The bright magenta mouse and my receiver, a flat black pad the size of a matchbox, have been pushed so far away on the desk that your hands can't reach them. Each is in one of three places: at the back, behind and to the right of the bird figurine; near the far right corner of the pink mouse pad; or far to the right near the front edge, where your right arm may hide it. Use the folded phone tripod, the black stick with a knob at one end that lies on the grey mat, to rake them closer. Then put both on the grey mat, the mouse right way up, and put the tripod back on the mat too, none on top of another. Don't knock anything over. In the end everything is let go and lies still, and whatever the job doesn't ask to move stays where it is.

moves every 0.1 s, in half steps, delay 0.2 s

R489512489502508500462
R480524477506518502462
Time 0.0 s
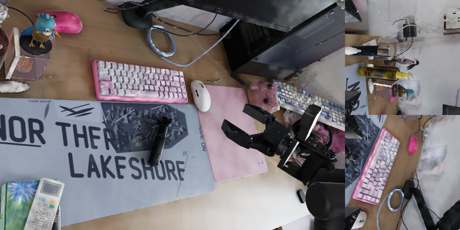C547 R637626340450558564579500562108e669602215 L486627270491527596599498510108e506600124

R465540460508526503466
R458548451510532505481
R450554444510532505500
R450556444510534505500
R450554446508534505500
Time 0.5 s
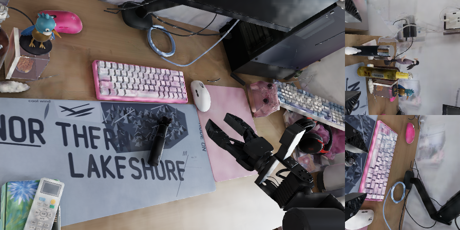C547 R632631335463553576589496546071e658611204 L486627270491527596599498510108e506600124

R446556444509532507500e433498407
R448554446510532505500e450486415
R447562440508532505500
R447564440506532506500
R448564442507532508500e485486465
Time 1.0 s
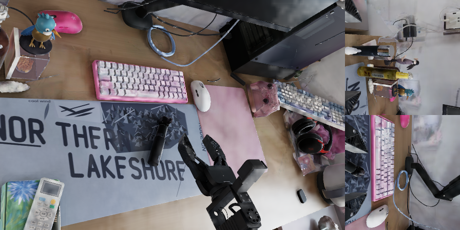C547 R622643322491541591599495512071e637614180 L486627270491527596599498510108e506600124

R448562444508532505500e499492486
R444564444508530503500
R453550457506522504500
R462536471504516504500e493510517
R483514487502508502500e505506516
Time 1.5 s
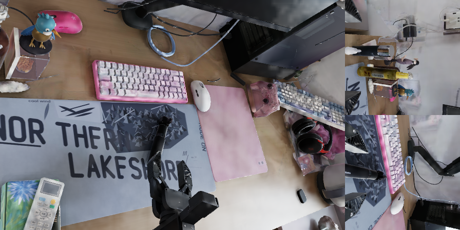C547 R611657309517532593598499482071e630613173 L486627270491527596599498510108e506600124

R488506497
hold
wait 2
R505518518500504500500
R510532529500506500500
R512530529500506500500e516518549
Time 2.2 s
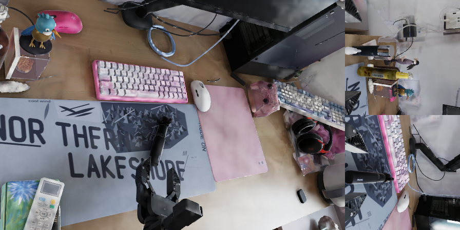C547 R608660307522531592597501476071e630614175 L486627270491527596599498510108e506600124

R510526523500504500500e530514548
R504522522502502498500
R501520516
R503518512e523506534
R503514508e535504538
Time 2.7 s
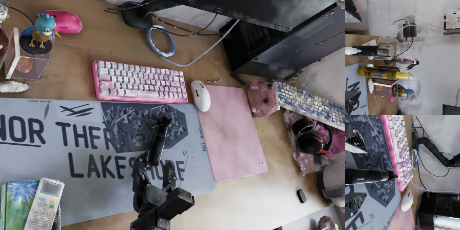C547 R610667313526531591596501472071e632617184 L486627270491527596599498510108e506600124

R501512508
R496514506
R500516506e520502531
R500514506e529500536
R500506506500498498460
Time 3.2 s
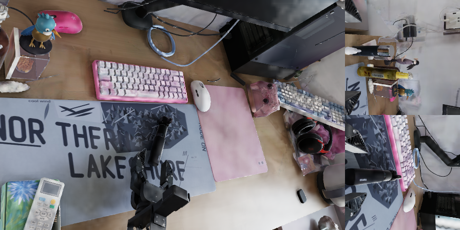C547 R611671314527531591596501472071e635618190 L486627270491527596599498510108e506600124

R498502500500500498460
R500502498500500500460
R498500500500500500460
R500502500500500500468
R500502500500500500471
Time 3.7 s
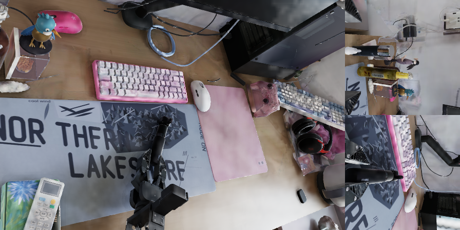C547 R611672315527531591596500472032e639618194 L486627270491527596599498510108e506600124

R500502498500500500471
R500502498500500500471
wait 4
R496480502
R490458507
R471430520499502510490
R456418531495502518490e516500533
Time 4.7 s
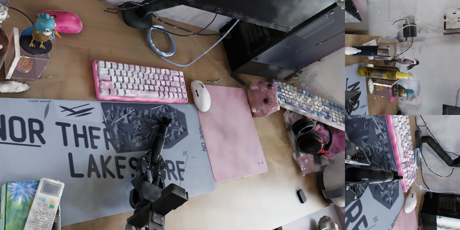C547 R610670315526532591596500472030e639618195 L486627270491527596599498510108e506600124

R430412551491504537490e498508554
R411416567488504549490
R403416575486506555490
R411418577484506557490
R414422581486508557490e447504598
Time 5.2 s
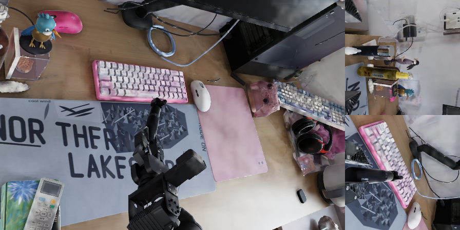C547 R594655324518549585592523468030e636620204 L486627270491527596599498510108e506600124

R418428582486508555490e450496606
R416440586486506551490
R416446586484506553490
R414460587484508553490e439472593
R416466588484508551490e451464594
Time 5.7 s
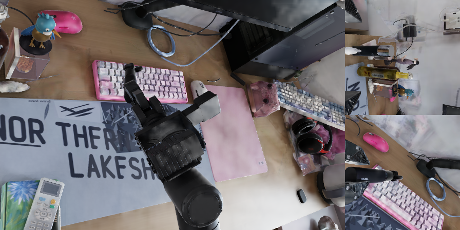C547 R572642341493566575569557456030e620620225 L486627270491527596599498510108e506600124

R414476590484506549490
R412480591484506551490
R423488592485506543490
R433494593489504535490
R443496596493502521490
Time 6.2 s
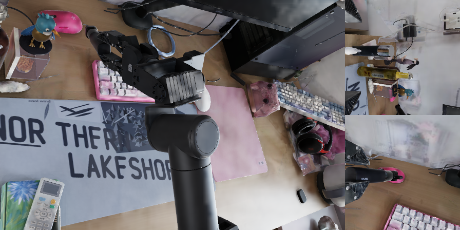C547 R550638362466568565536573442030e607610246 L486627270491527596599498510108e506600124

R453502598497502508490
R466498579
R476494558
R488492529
R497490512
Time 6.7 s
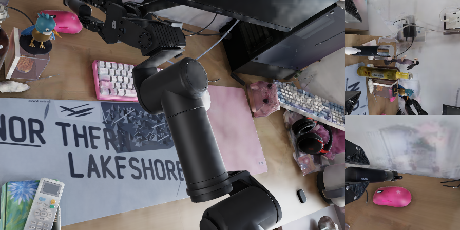C547 R538640383458566562524574438030e600593265 L486627270491527596599498510108e506600124

R500494504
R500496502
R498492502
R498492502
R498494502
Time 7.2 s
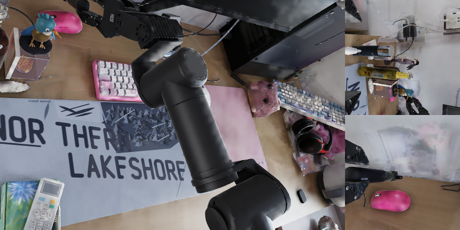C547 R537640385458566562525574438030e599587268 L486627270491527596599498510108e506600124

R500496502
R500496502
R500496502
R500494502
R498494502
R500496502
R500496502
R500496502
R500496502
R500496502
R500496502
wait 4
R498526502
R498550504
R500552500
R500536500
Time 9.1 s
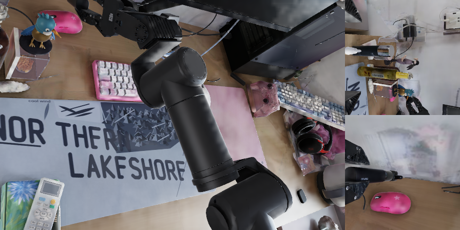C547 R536642386457565563524575438030e598586269 L486627270491527596599498510108e506600124

R502514496500500500490
R509504487496500500490
R516502475492502501490
R522502466490502503490
R521500458488500503490
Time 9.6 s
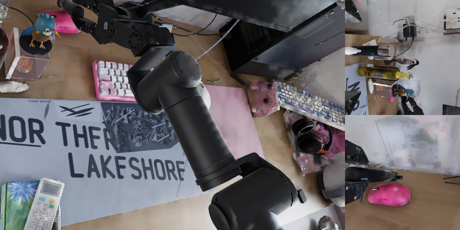C547 R537647384457567561524573437030e599586270 L486627270491527596599498510108e506600124

R525502456486500503490e551538482
R525498454486500505490e557534484
R528498450488500501490
R524502442492502501490
R517504437
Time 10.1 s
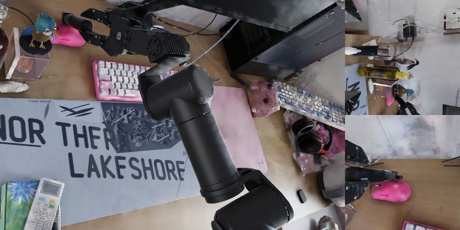C547 R543645374456572554521567429030e610596264 L486627270491527596599498510108e506600124

R519508432e549542458
R519510432498502500490e551536460
R519510434
R515508433500500498490
R524510450501490490490
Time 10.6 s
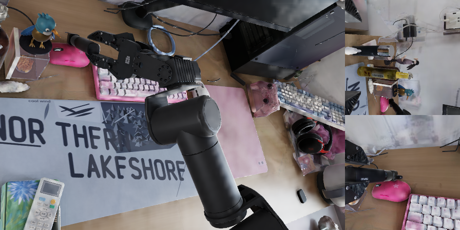C547 R547645360456573553519565427030e621605256 L486627270491527596599498510108e506600124

R527510464503482486490
R539508487507472479490
R540508497506464473490e556466528
R544508495506470475490
R537502485507476481490
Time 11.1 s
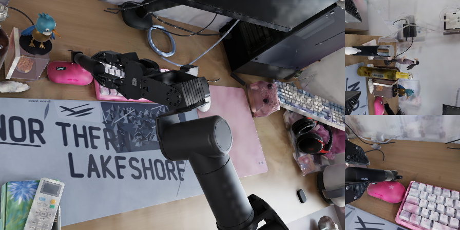C547 R553646350456576548538564433030e631607252 L486627270491527596599498510108e506600124

R525504458501486490490
R522504442
R516494443
R517484455
R513452483
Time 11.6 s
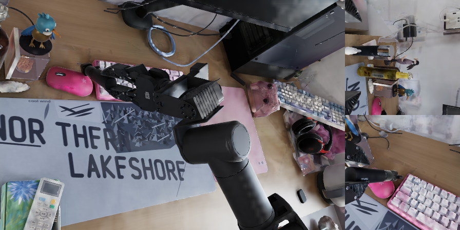C547 R560646342458579544554561442030e642603252 L486627270491527596599498510108e506600124

R508430503
R503446512
R501476510
hold
hold
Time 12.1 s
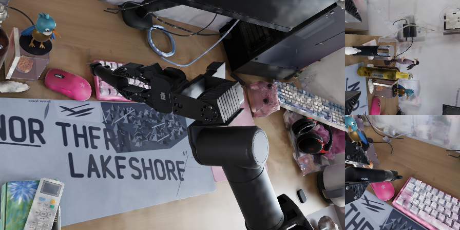C547 R562636340458579544554561442030e645603251 L486627270491527596599498510108e506600124

R532500498502508502490
R562500497502516502490
R600502495502524500490
R618500493502528502490
R628500495502530502490
R628500493502530502490
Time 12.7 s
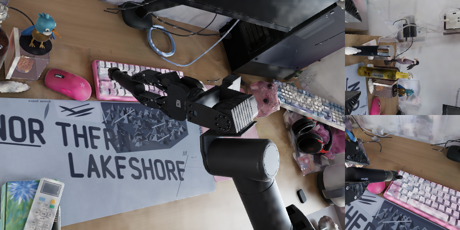C547 R576635339463578550546562437030e652603245 L486627270491527596599498510108e506600124

R626500493504530502490
R628500493502532502490
R628502495502532502490
R628500499502530502490
R628500497502530502490
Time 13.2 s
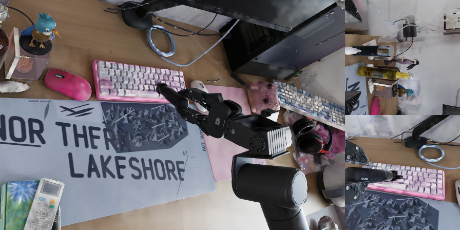C547 R607634339476576561526565429030e665601231 L486627270491527596599498510108e506600124

R628498501504532502490e510504449
R628498501502532502490e505508456
R628500501502532502490
R630498498502532502490
R628500495502530502490
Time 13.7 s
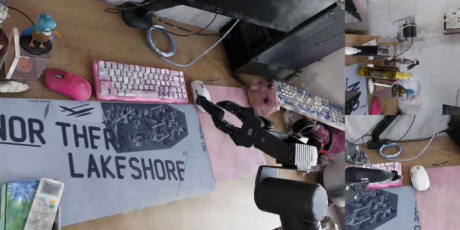C547 R638632340491573567505568427030e670600219 L486627270491527596599498510108e506600124

R628500491502530502490
R627502485502530502490
R625502477502530502490e492512469
R624504471502532502490e490512469
R622504463502530504490
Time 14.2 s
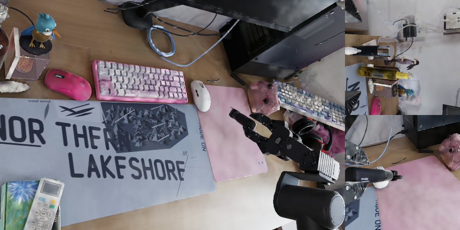C547 R668632338507572569485569430030e672600212 L486627270491527596599498510108e506600124

R621504459504530502490
R621506451502530502490
R618508443502528502490
R620506441502528502490
R620508437502530502490
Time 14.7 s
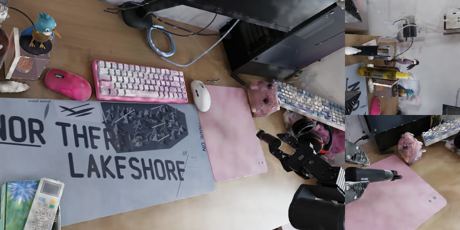C547 R697632329523570567467571438030e670601205 L486627270491527596599498510108e506600124

R620506437502530502490e491508481
R620508437502528502490e491506487
R620506439502528502490
R620504441502528502490
R620504441502528502490
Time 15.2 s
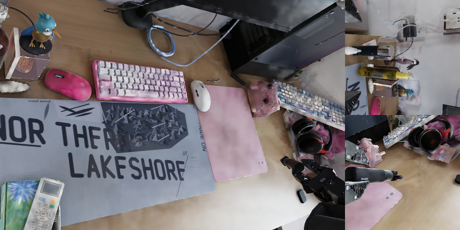C547 R726634314537569562452571449030e669602200 L486627270491527596599498510108e506600124

R620502443504528502490
R620502445504528502490
R620504447502528502490
R614514468502522502490
R605524486502516500490
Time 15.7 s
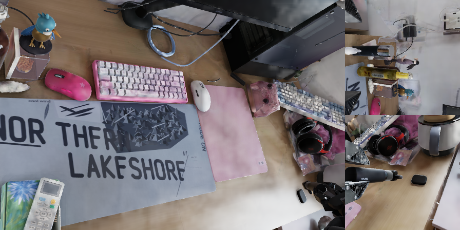C547 R756635301550569553439571464030e672599203 L486627270491527596599498510108e506600124

R593540509500510500490
R584552526
R562544528
R545532519
R521516511
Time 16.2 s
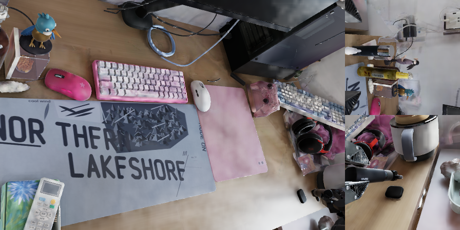C547 R778643301555568549436572471030e678592215 L486627270491527596599498510108e506600124

R506504504
hold
hold
hold
R504504498502500504490
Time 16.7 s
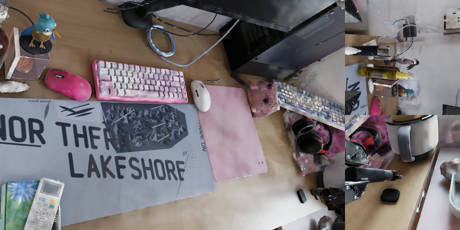C547 R783647303554569548436571471030e681586224 L486627270491527596599498510108e506600124

R506508496503498508490
R508510493503498510490
R508508495503500508490
R506512496
R502514498502500502490
R500514498
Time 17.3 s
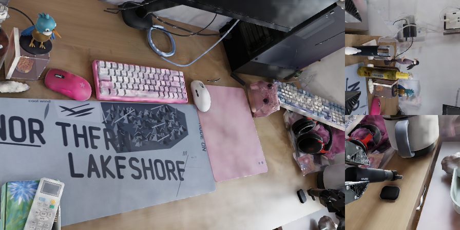C547 R784649302550571550432568472030e682582227 L486627270491527596599498510108e506600124

R500514500
R500514500
R500514500
R500500500
R500500500500500500490
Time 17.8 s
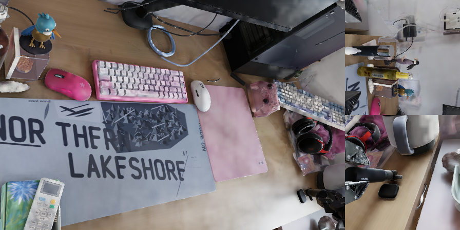C547 R785652303549570551432568473030e682580230 L486627270491527596599498510108e506600124

hold
R500504498
R490500495
R481500489500504500490
R469502484498510502490
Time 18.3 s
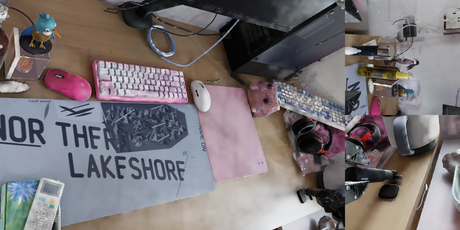C547 R785651303550570552432568473030e682580230 L486627270491527596599498510108e506600124

R461500487496516502490
R453496491498518502490
R449498494498518504490
R445498494498516504490
R440498496500514502490
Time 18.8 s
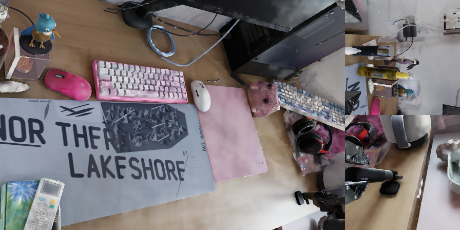C547 R777651300554572545428567480030e677592220 L486627270491527596599498510108e506600124

R436500499500512502490
R434500499500512502490
R432500499500510500490
R430502499500508500490
R430502499500506500490
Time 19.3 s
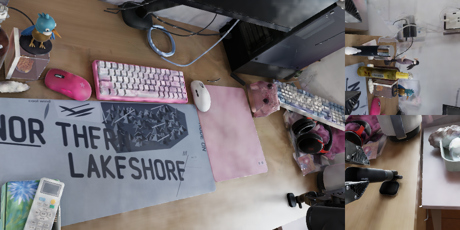C547 R762650298558573536424565490030e669602216 L486627270491527596599498510108e506600124

R432500499502504500490e461532493
R432502499500504500490e462530495
R432504499500506502490
R444488502
R454476501502502500490
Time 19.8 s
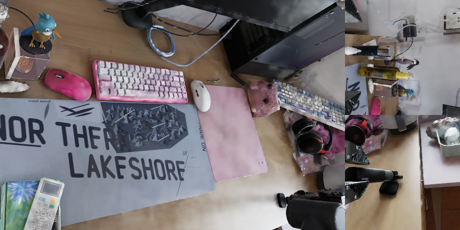C547 R745651297560573532424565495030e662608214 L486627270491527596599498510108e506600124

R484448499
R502432500
R514444499
R510478499
R502502496
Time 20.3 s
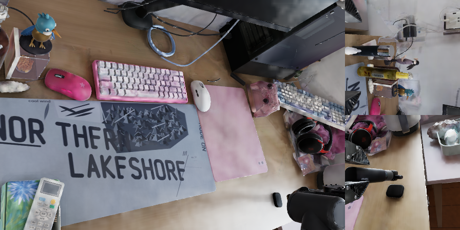C547 R739641298560573532424564496030e662608214 L486627270491527596599498510108e506600124

R502502496
hold
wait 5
R468504502497490490490
R438508507495480480490
R398520509492466471490
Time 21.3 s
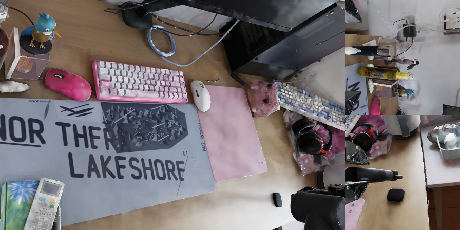C547 R739639297561572532425566495030e663607212 L486627270491527596599498510108e506600124

R382522511491458463490
R374530505489456461490
R378532503489456461490
R384530502489456461490
R390532500489456461490
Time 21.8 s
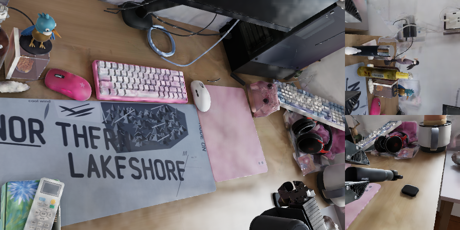C547 R715642300569554549454584472030e654612195 L486627270491527596599498510108e506600124

R396532498489458461490
R397534495489458461490
R401534495489458461490e524474468
R405536493487458459490e531474480
R407532495487456459490
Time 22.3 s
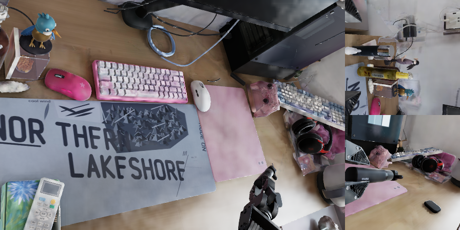C547 R689647301563533571501590457030e651609181 L486627270491527596599498510108e506600124

R407534495489456461490
R411532494489458459490
R411532494489458459490
R409530495491458459490
R411528494491458459490
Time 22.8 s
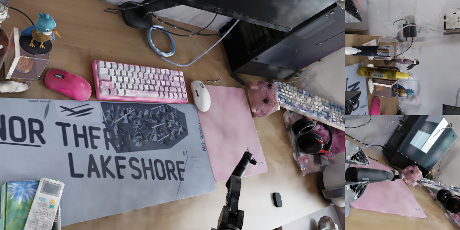C547 R666654301542520588549577459030e656604178 L486627270491527596599498510108e506600124

R410528497489458461490
R412524498491460461490
R412522502491460459490e515494511
R412520506491458459490
R417510510493460460490
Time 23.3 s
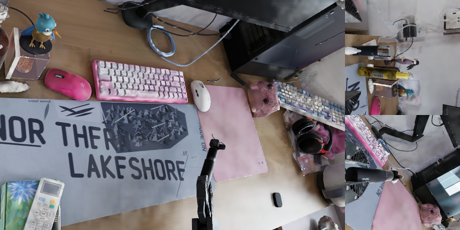C547 R643660300514517598585549480030e661602180 L486627270491527596599498510108e506600124

R415506514493460460490
R409500519493458460490
R409492523493458460490
R423502522496466468490
R437510521498472476490e508502533
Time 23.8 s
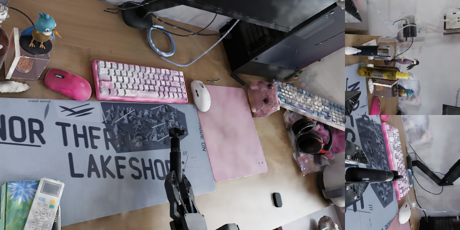C547 R621663302486526596598514511030e668599187 L486627270491527596599498510108e506600124

R465532513497486488490e485520513
R489542509
R498538502
R498522502
R496504504502498500526
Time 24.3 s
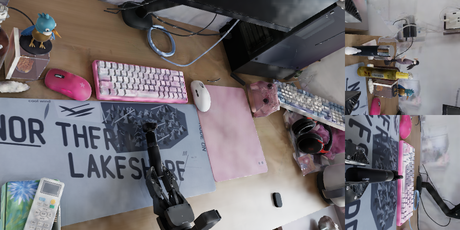C547 R611670305475531592597500526030e669601193 L486627270491527596599498510108e506600124

R498502500500498500526
R498502498500500500524
R500502500500500500511
hold
hold
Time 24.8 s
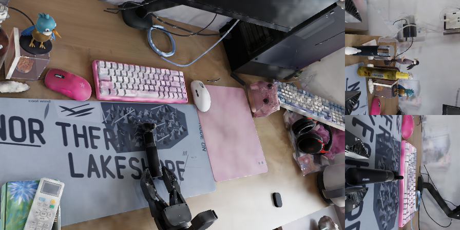C547 R611672306475531592596500527054e668602193 L486627270491527596599498510108e506600124

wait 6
R502472494
R503444488
R492430495498494496500
R480432501493486492500
R448448530489470487535
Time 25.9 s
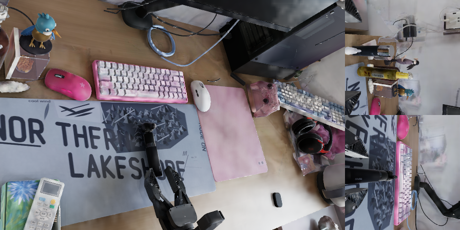C547 R611665305474531591596500527055e672598194 L486627270491527596599498510108e506600124

R426470552484458479535e534470586
R413472571484452477527e516484605
R410468579486452477511
R410468583486452477500
R408470583486452479500
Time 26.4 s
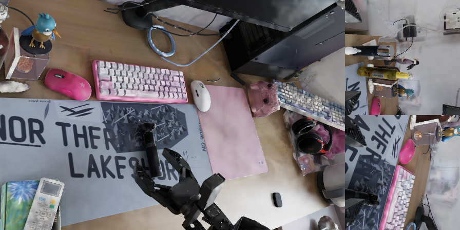C547 R596659313454550573582493556089e679590212 L486627270491527596599498510108e506600124

R410470587486452479500
R410470587486452477500
R404476591486454477500
R400484592486456479500
R396500590486458479500
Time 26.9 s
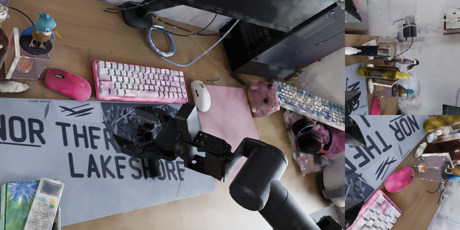C547 R574657329441571538548492588090e666591243 L486627270491527596599498510108e506600124

R396512592486458479500
R417512572489466483500
R442506556493478486500
R474504532497490492500
R489500513
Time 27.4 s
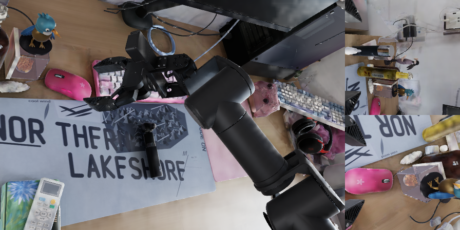C547 R552660347446584507513500599090e633585271 L486627270491527596599498510108e506600124

hold
hold
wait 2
R490522499
R484542499
R486542495
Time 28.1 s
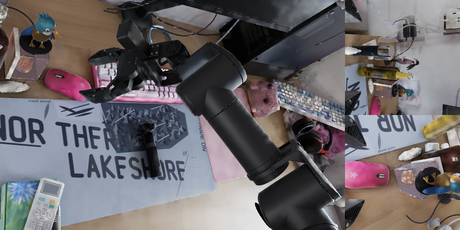C547 R549661350448585505511500599090e625583274 L486627270491527596599498510108e506600124

R492538497
R494532498
R494530496
R496524498
R498520498
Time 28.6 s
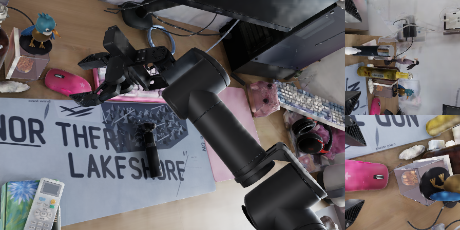C547 R546668350447585505510500599090e618584273 L486627270491527596599498510108e506600124

R498518500
R498518500
R498518500
R498516500
R500510500
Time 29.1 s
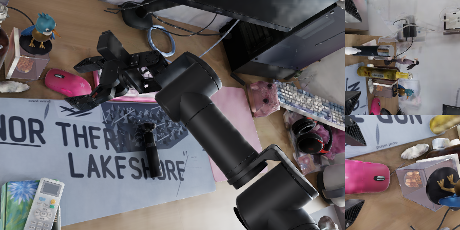C547 R545674350448585505510501599090e613585273 L486627270491527596599498510108e506600124

R500504500500502500460
R500500502500502500460
R500500500500500500460
R502502500500500500460
R504504500500502500460
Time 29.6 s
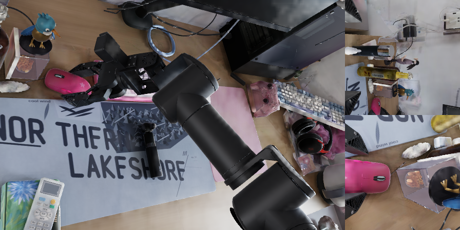C547 R545675350448585505511500599061e611585272 L486627270491527596599498510108e506600124

R504504500500502500460
R504504500500500500460
R504506500
R504506500
R504504498
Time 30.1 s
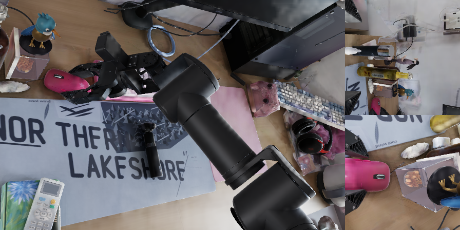C547 R545675350447585505510500599055e612585272 L486627270491527596599498510108e506600124

R504504498
R504504498
R502504500
R502504500
R504504500
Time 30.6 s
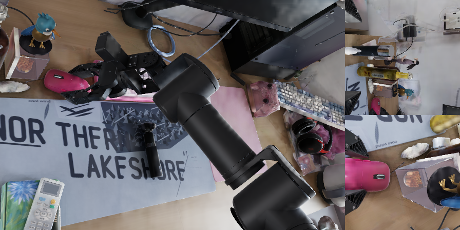C547 R545675350447585505510500599055e612585272 L486627270491527596599498510108e506600124

R504486498
R506468494
R511452485500506500490
R516446473500510502490
R532462442500522502490
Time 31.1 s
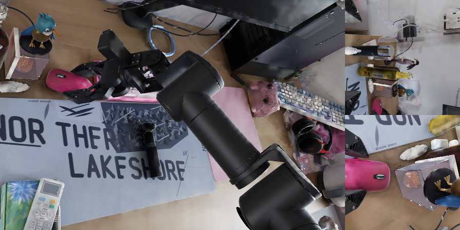C547 R546671349448585506512501599055e618586272 L486627270491527596599498510108e506600124

R548482418500534500490
R556500394500538500490
R556502390500540502490
R547518408498532502490
R535532431496522502490
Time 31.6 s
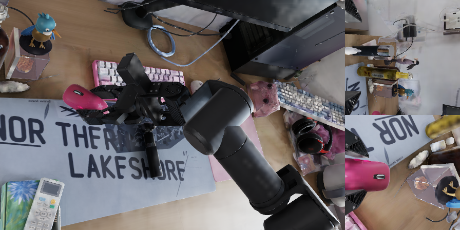C547 R556664333452585521538499592055e641593262 L486627270491527596599498510108e506600124

R521542460498510500490
R508546477
R505534492
R506524494
R502510498500500500524
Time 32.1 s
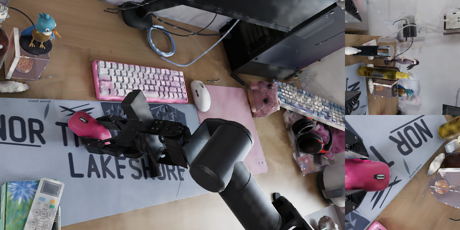C547 R562672321454585526549500587055e648602250 L486627270491527596599498510108e506600124

R502506500500500500524
R502502500500500500522
R502502500498500500510
Re496506494
Re496506494
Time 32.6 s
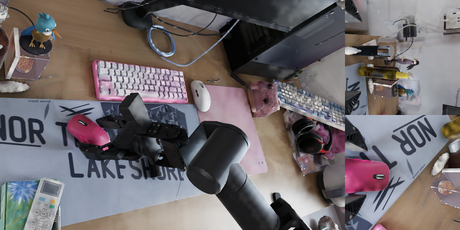C547 R562674321454585526549500587077e648603249 L486627270491527596599498510108e506600124

hold
R500502496
hold
hold
hold
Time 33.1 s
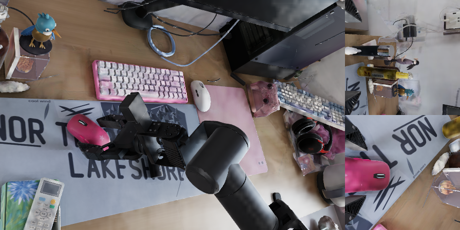C547 R562674321454585526549501587078e647603249 L486627270491527596599498510108e506600124

hold
R506470496
R512440493
R534422498502510500500
R554422496504518500500
R594450491502536500500
R625478487500552502505
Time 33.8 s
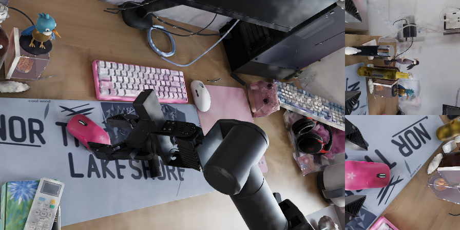C547 R566663319455585527553501585078e649603246 L486627270491527596599498510108e506600124

R641498480498560502505
R645500477498562502500e507534399
R643498478498562502500e518518414
R655498485500564500500
R653500483498562500500
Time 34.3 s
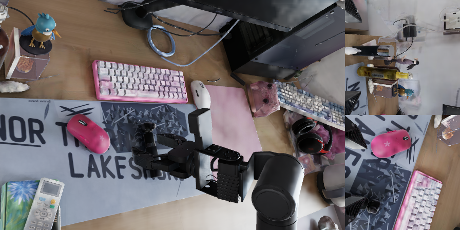C547 R597657316472585545585500553083e651612226 L486627270491527596599498510108e506600124

R647500477498560502500e485516435
R651498481500562502500
R649500479498562502500
R643498480498562502500
R645496483500562502500e499500480
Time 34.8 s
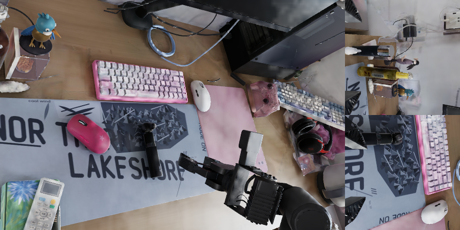C547 R634656312500585553600500501083e648616211 L486627270491527596599498510108e506600124

R641494484502562502500e519492483
R651498477498562498500
R643500478498560500500
R639498484500558502500e527488508
R641502484500556502500e537484509
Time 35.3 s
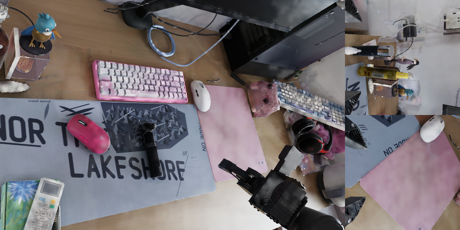C547 R671655307528585545586499449083e647617207 L486627270491527596599498510108e506600124

R647506479500554498500
R643514480500554500500
R639514484500550502500
R639516486500548500500
R641518486502548500500
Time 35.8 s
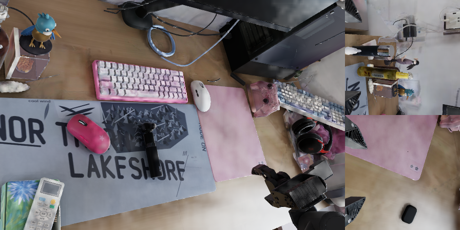C547 R707657302545585527552500414083e652614213 L486627270491527596599498510108e506600124

R637522486502546502500
R639520484500546502500
R608514490500536500500
R576508494500526500500
R534506500500514502500
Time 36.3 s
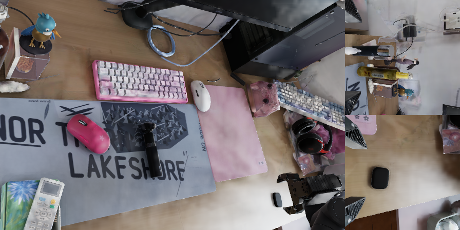C547 R741662297553585507514500401083e661606226 L486627270491527596599498510108e506600124

R510500501
R500500502
hold
hold
R508518505500498500500
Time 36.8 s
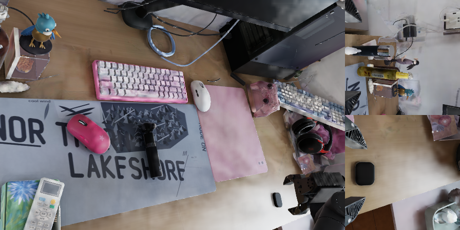C547 R748663297552585503505500400083e664601231 L486627270491527596599498510108e506600124

R515534507500496500500
R516536505
R514528503500498498500
R508514503
R504514502
R504514502
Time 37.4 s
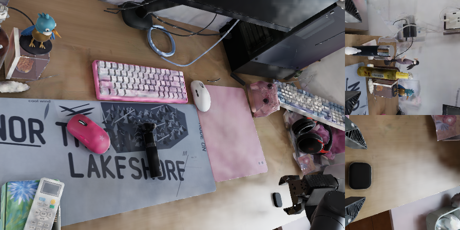C547 R751670298553585504507501400083e666599233 L486627270491527596599498510108e506600124

R502514502
R502514502
R504512502
R504512502
R504508502
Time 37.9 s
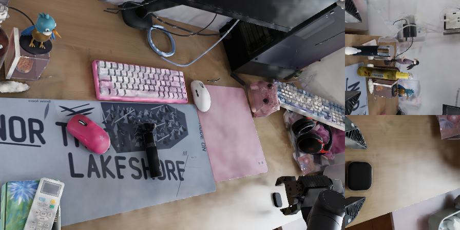C547 R752674298553585504507500400083e666599234 L486627270491527596599498510108e506600124

R502502502500498500460
R502498502500498500460
R502498500500500500460
R502498500500500500460
R500500500500500500460
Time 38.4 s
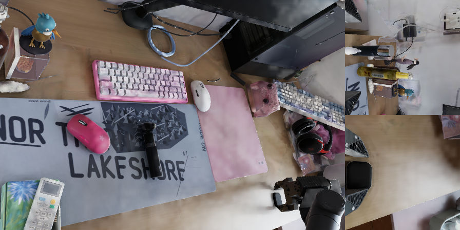C547 R752676298553585504508500400056e666598235 L486627270491527596599498510108e506600124

R500500500500500500460
R500500500500500500460
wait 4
R498478502
R494458502
R473446508502492500490
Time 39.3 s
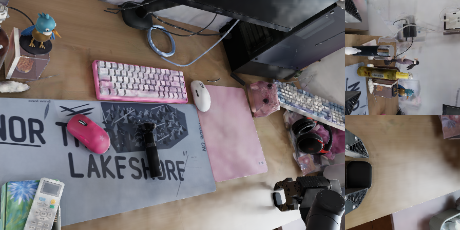C547 R752676298553585504508500400054e666598235 L486627270491527596599498510108e506600124

R449448510502484500490
R411472517500470498490
R381490523500460498490
R361504522500454500490
R363500522500454500490
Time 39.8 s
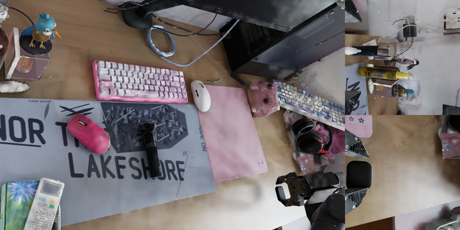C547 R738665302551585513523501403054e662605226 L486627270491527596599498510108e506600124

R365500522498454498490
R361502522500454498490
R359502524500454500490e469520464
R359502522500454500490e476514470
R360500526500454500490
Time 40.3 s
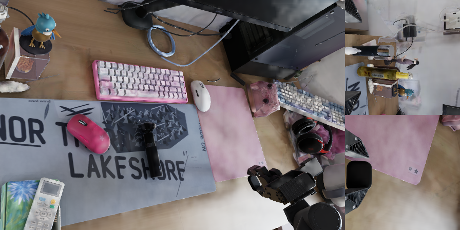C547 R707665307544585530556501417054e654613214 L486627270491527596599498510108e506600124

R359502524500454500490
R360500526500454500490
R359500524500454498490
R377510521500460498490
R395520518500466500490e512494505
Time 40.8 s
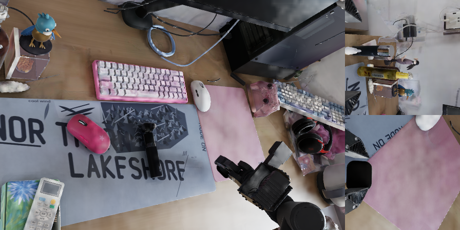C547 R668665314526585546586501449054e650615209 L486627270491527596599498510108e506600124

R437536511498482500490e512494501
R470548504500494498490
R492542499
R496528494
R500512498498500500524
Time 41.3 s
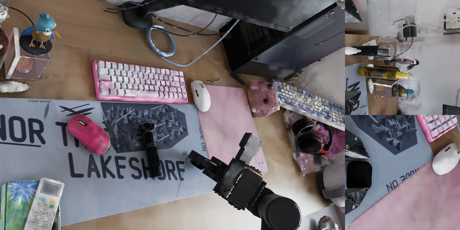C547 R650672318518585550594501466054e651615209 L486627270491527596599498510108e506600124

R500504500498500500524
R500500502500500500522
R502498502500500500510
hold
hold
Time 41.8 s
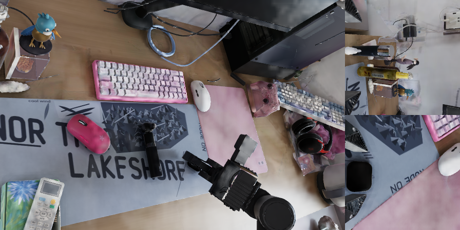C547 R650675317517585550594501466076e651615209 L486627270491527596599498510108e506600124

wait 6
R498480496
R498460494
R493432488508498497500
R491416481514496497500
R485410461524490494500
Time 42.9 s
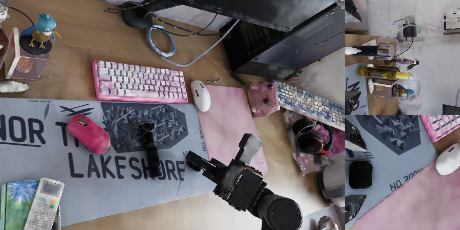C547 R650669316518585550594500466077e651614207 L486627270491527596599498510108e506600124

R484408449531486490500
R484434447525488490500e536460393
R487454457518490493500e534458417
R494480474508494495500
R497496488
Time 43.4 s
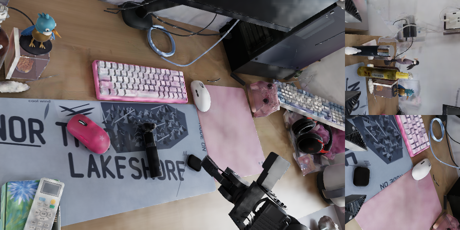C547 R646648309517571568597501474077e655610190 L486627270491527596599498510108e506600124

hold
hold
hold
hold
hold
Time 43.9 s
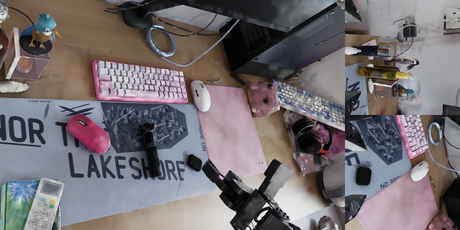C547 R646647306517570570597500476077e657608185 L486627270491527596599498510108e506600124

hold
hold
hold
hold
hold
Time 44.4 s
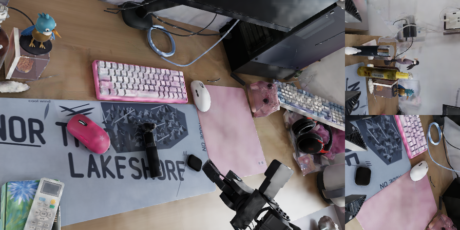C547 R646647306517569570597500476077e657608185 L486627270491527596599498510108e506600124

hold
hold
hold
hold
hold
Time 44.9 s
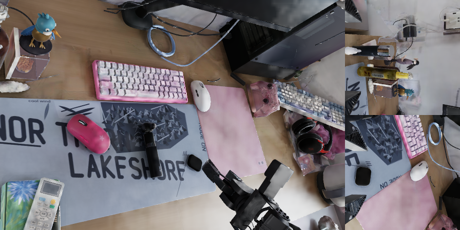C547 R646647306517570570597500476077e657608185 L486627270491527596599498510108e506600124

done
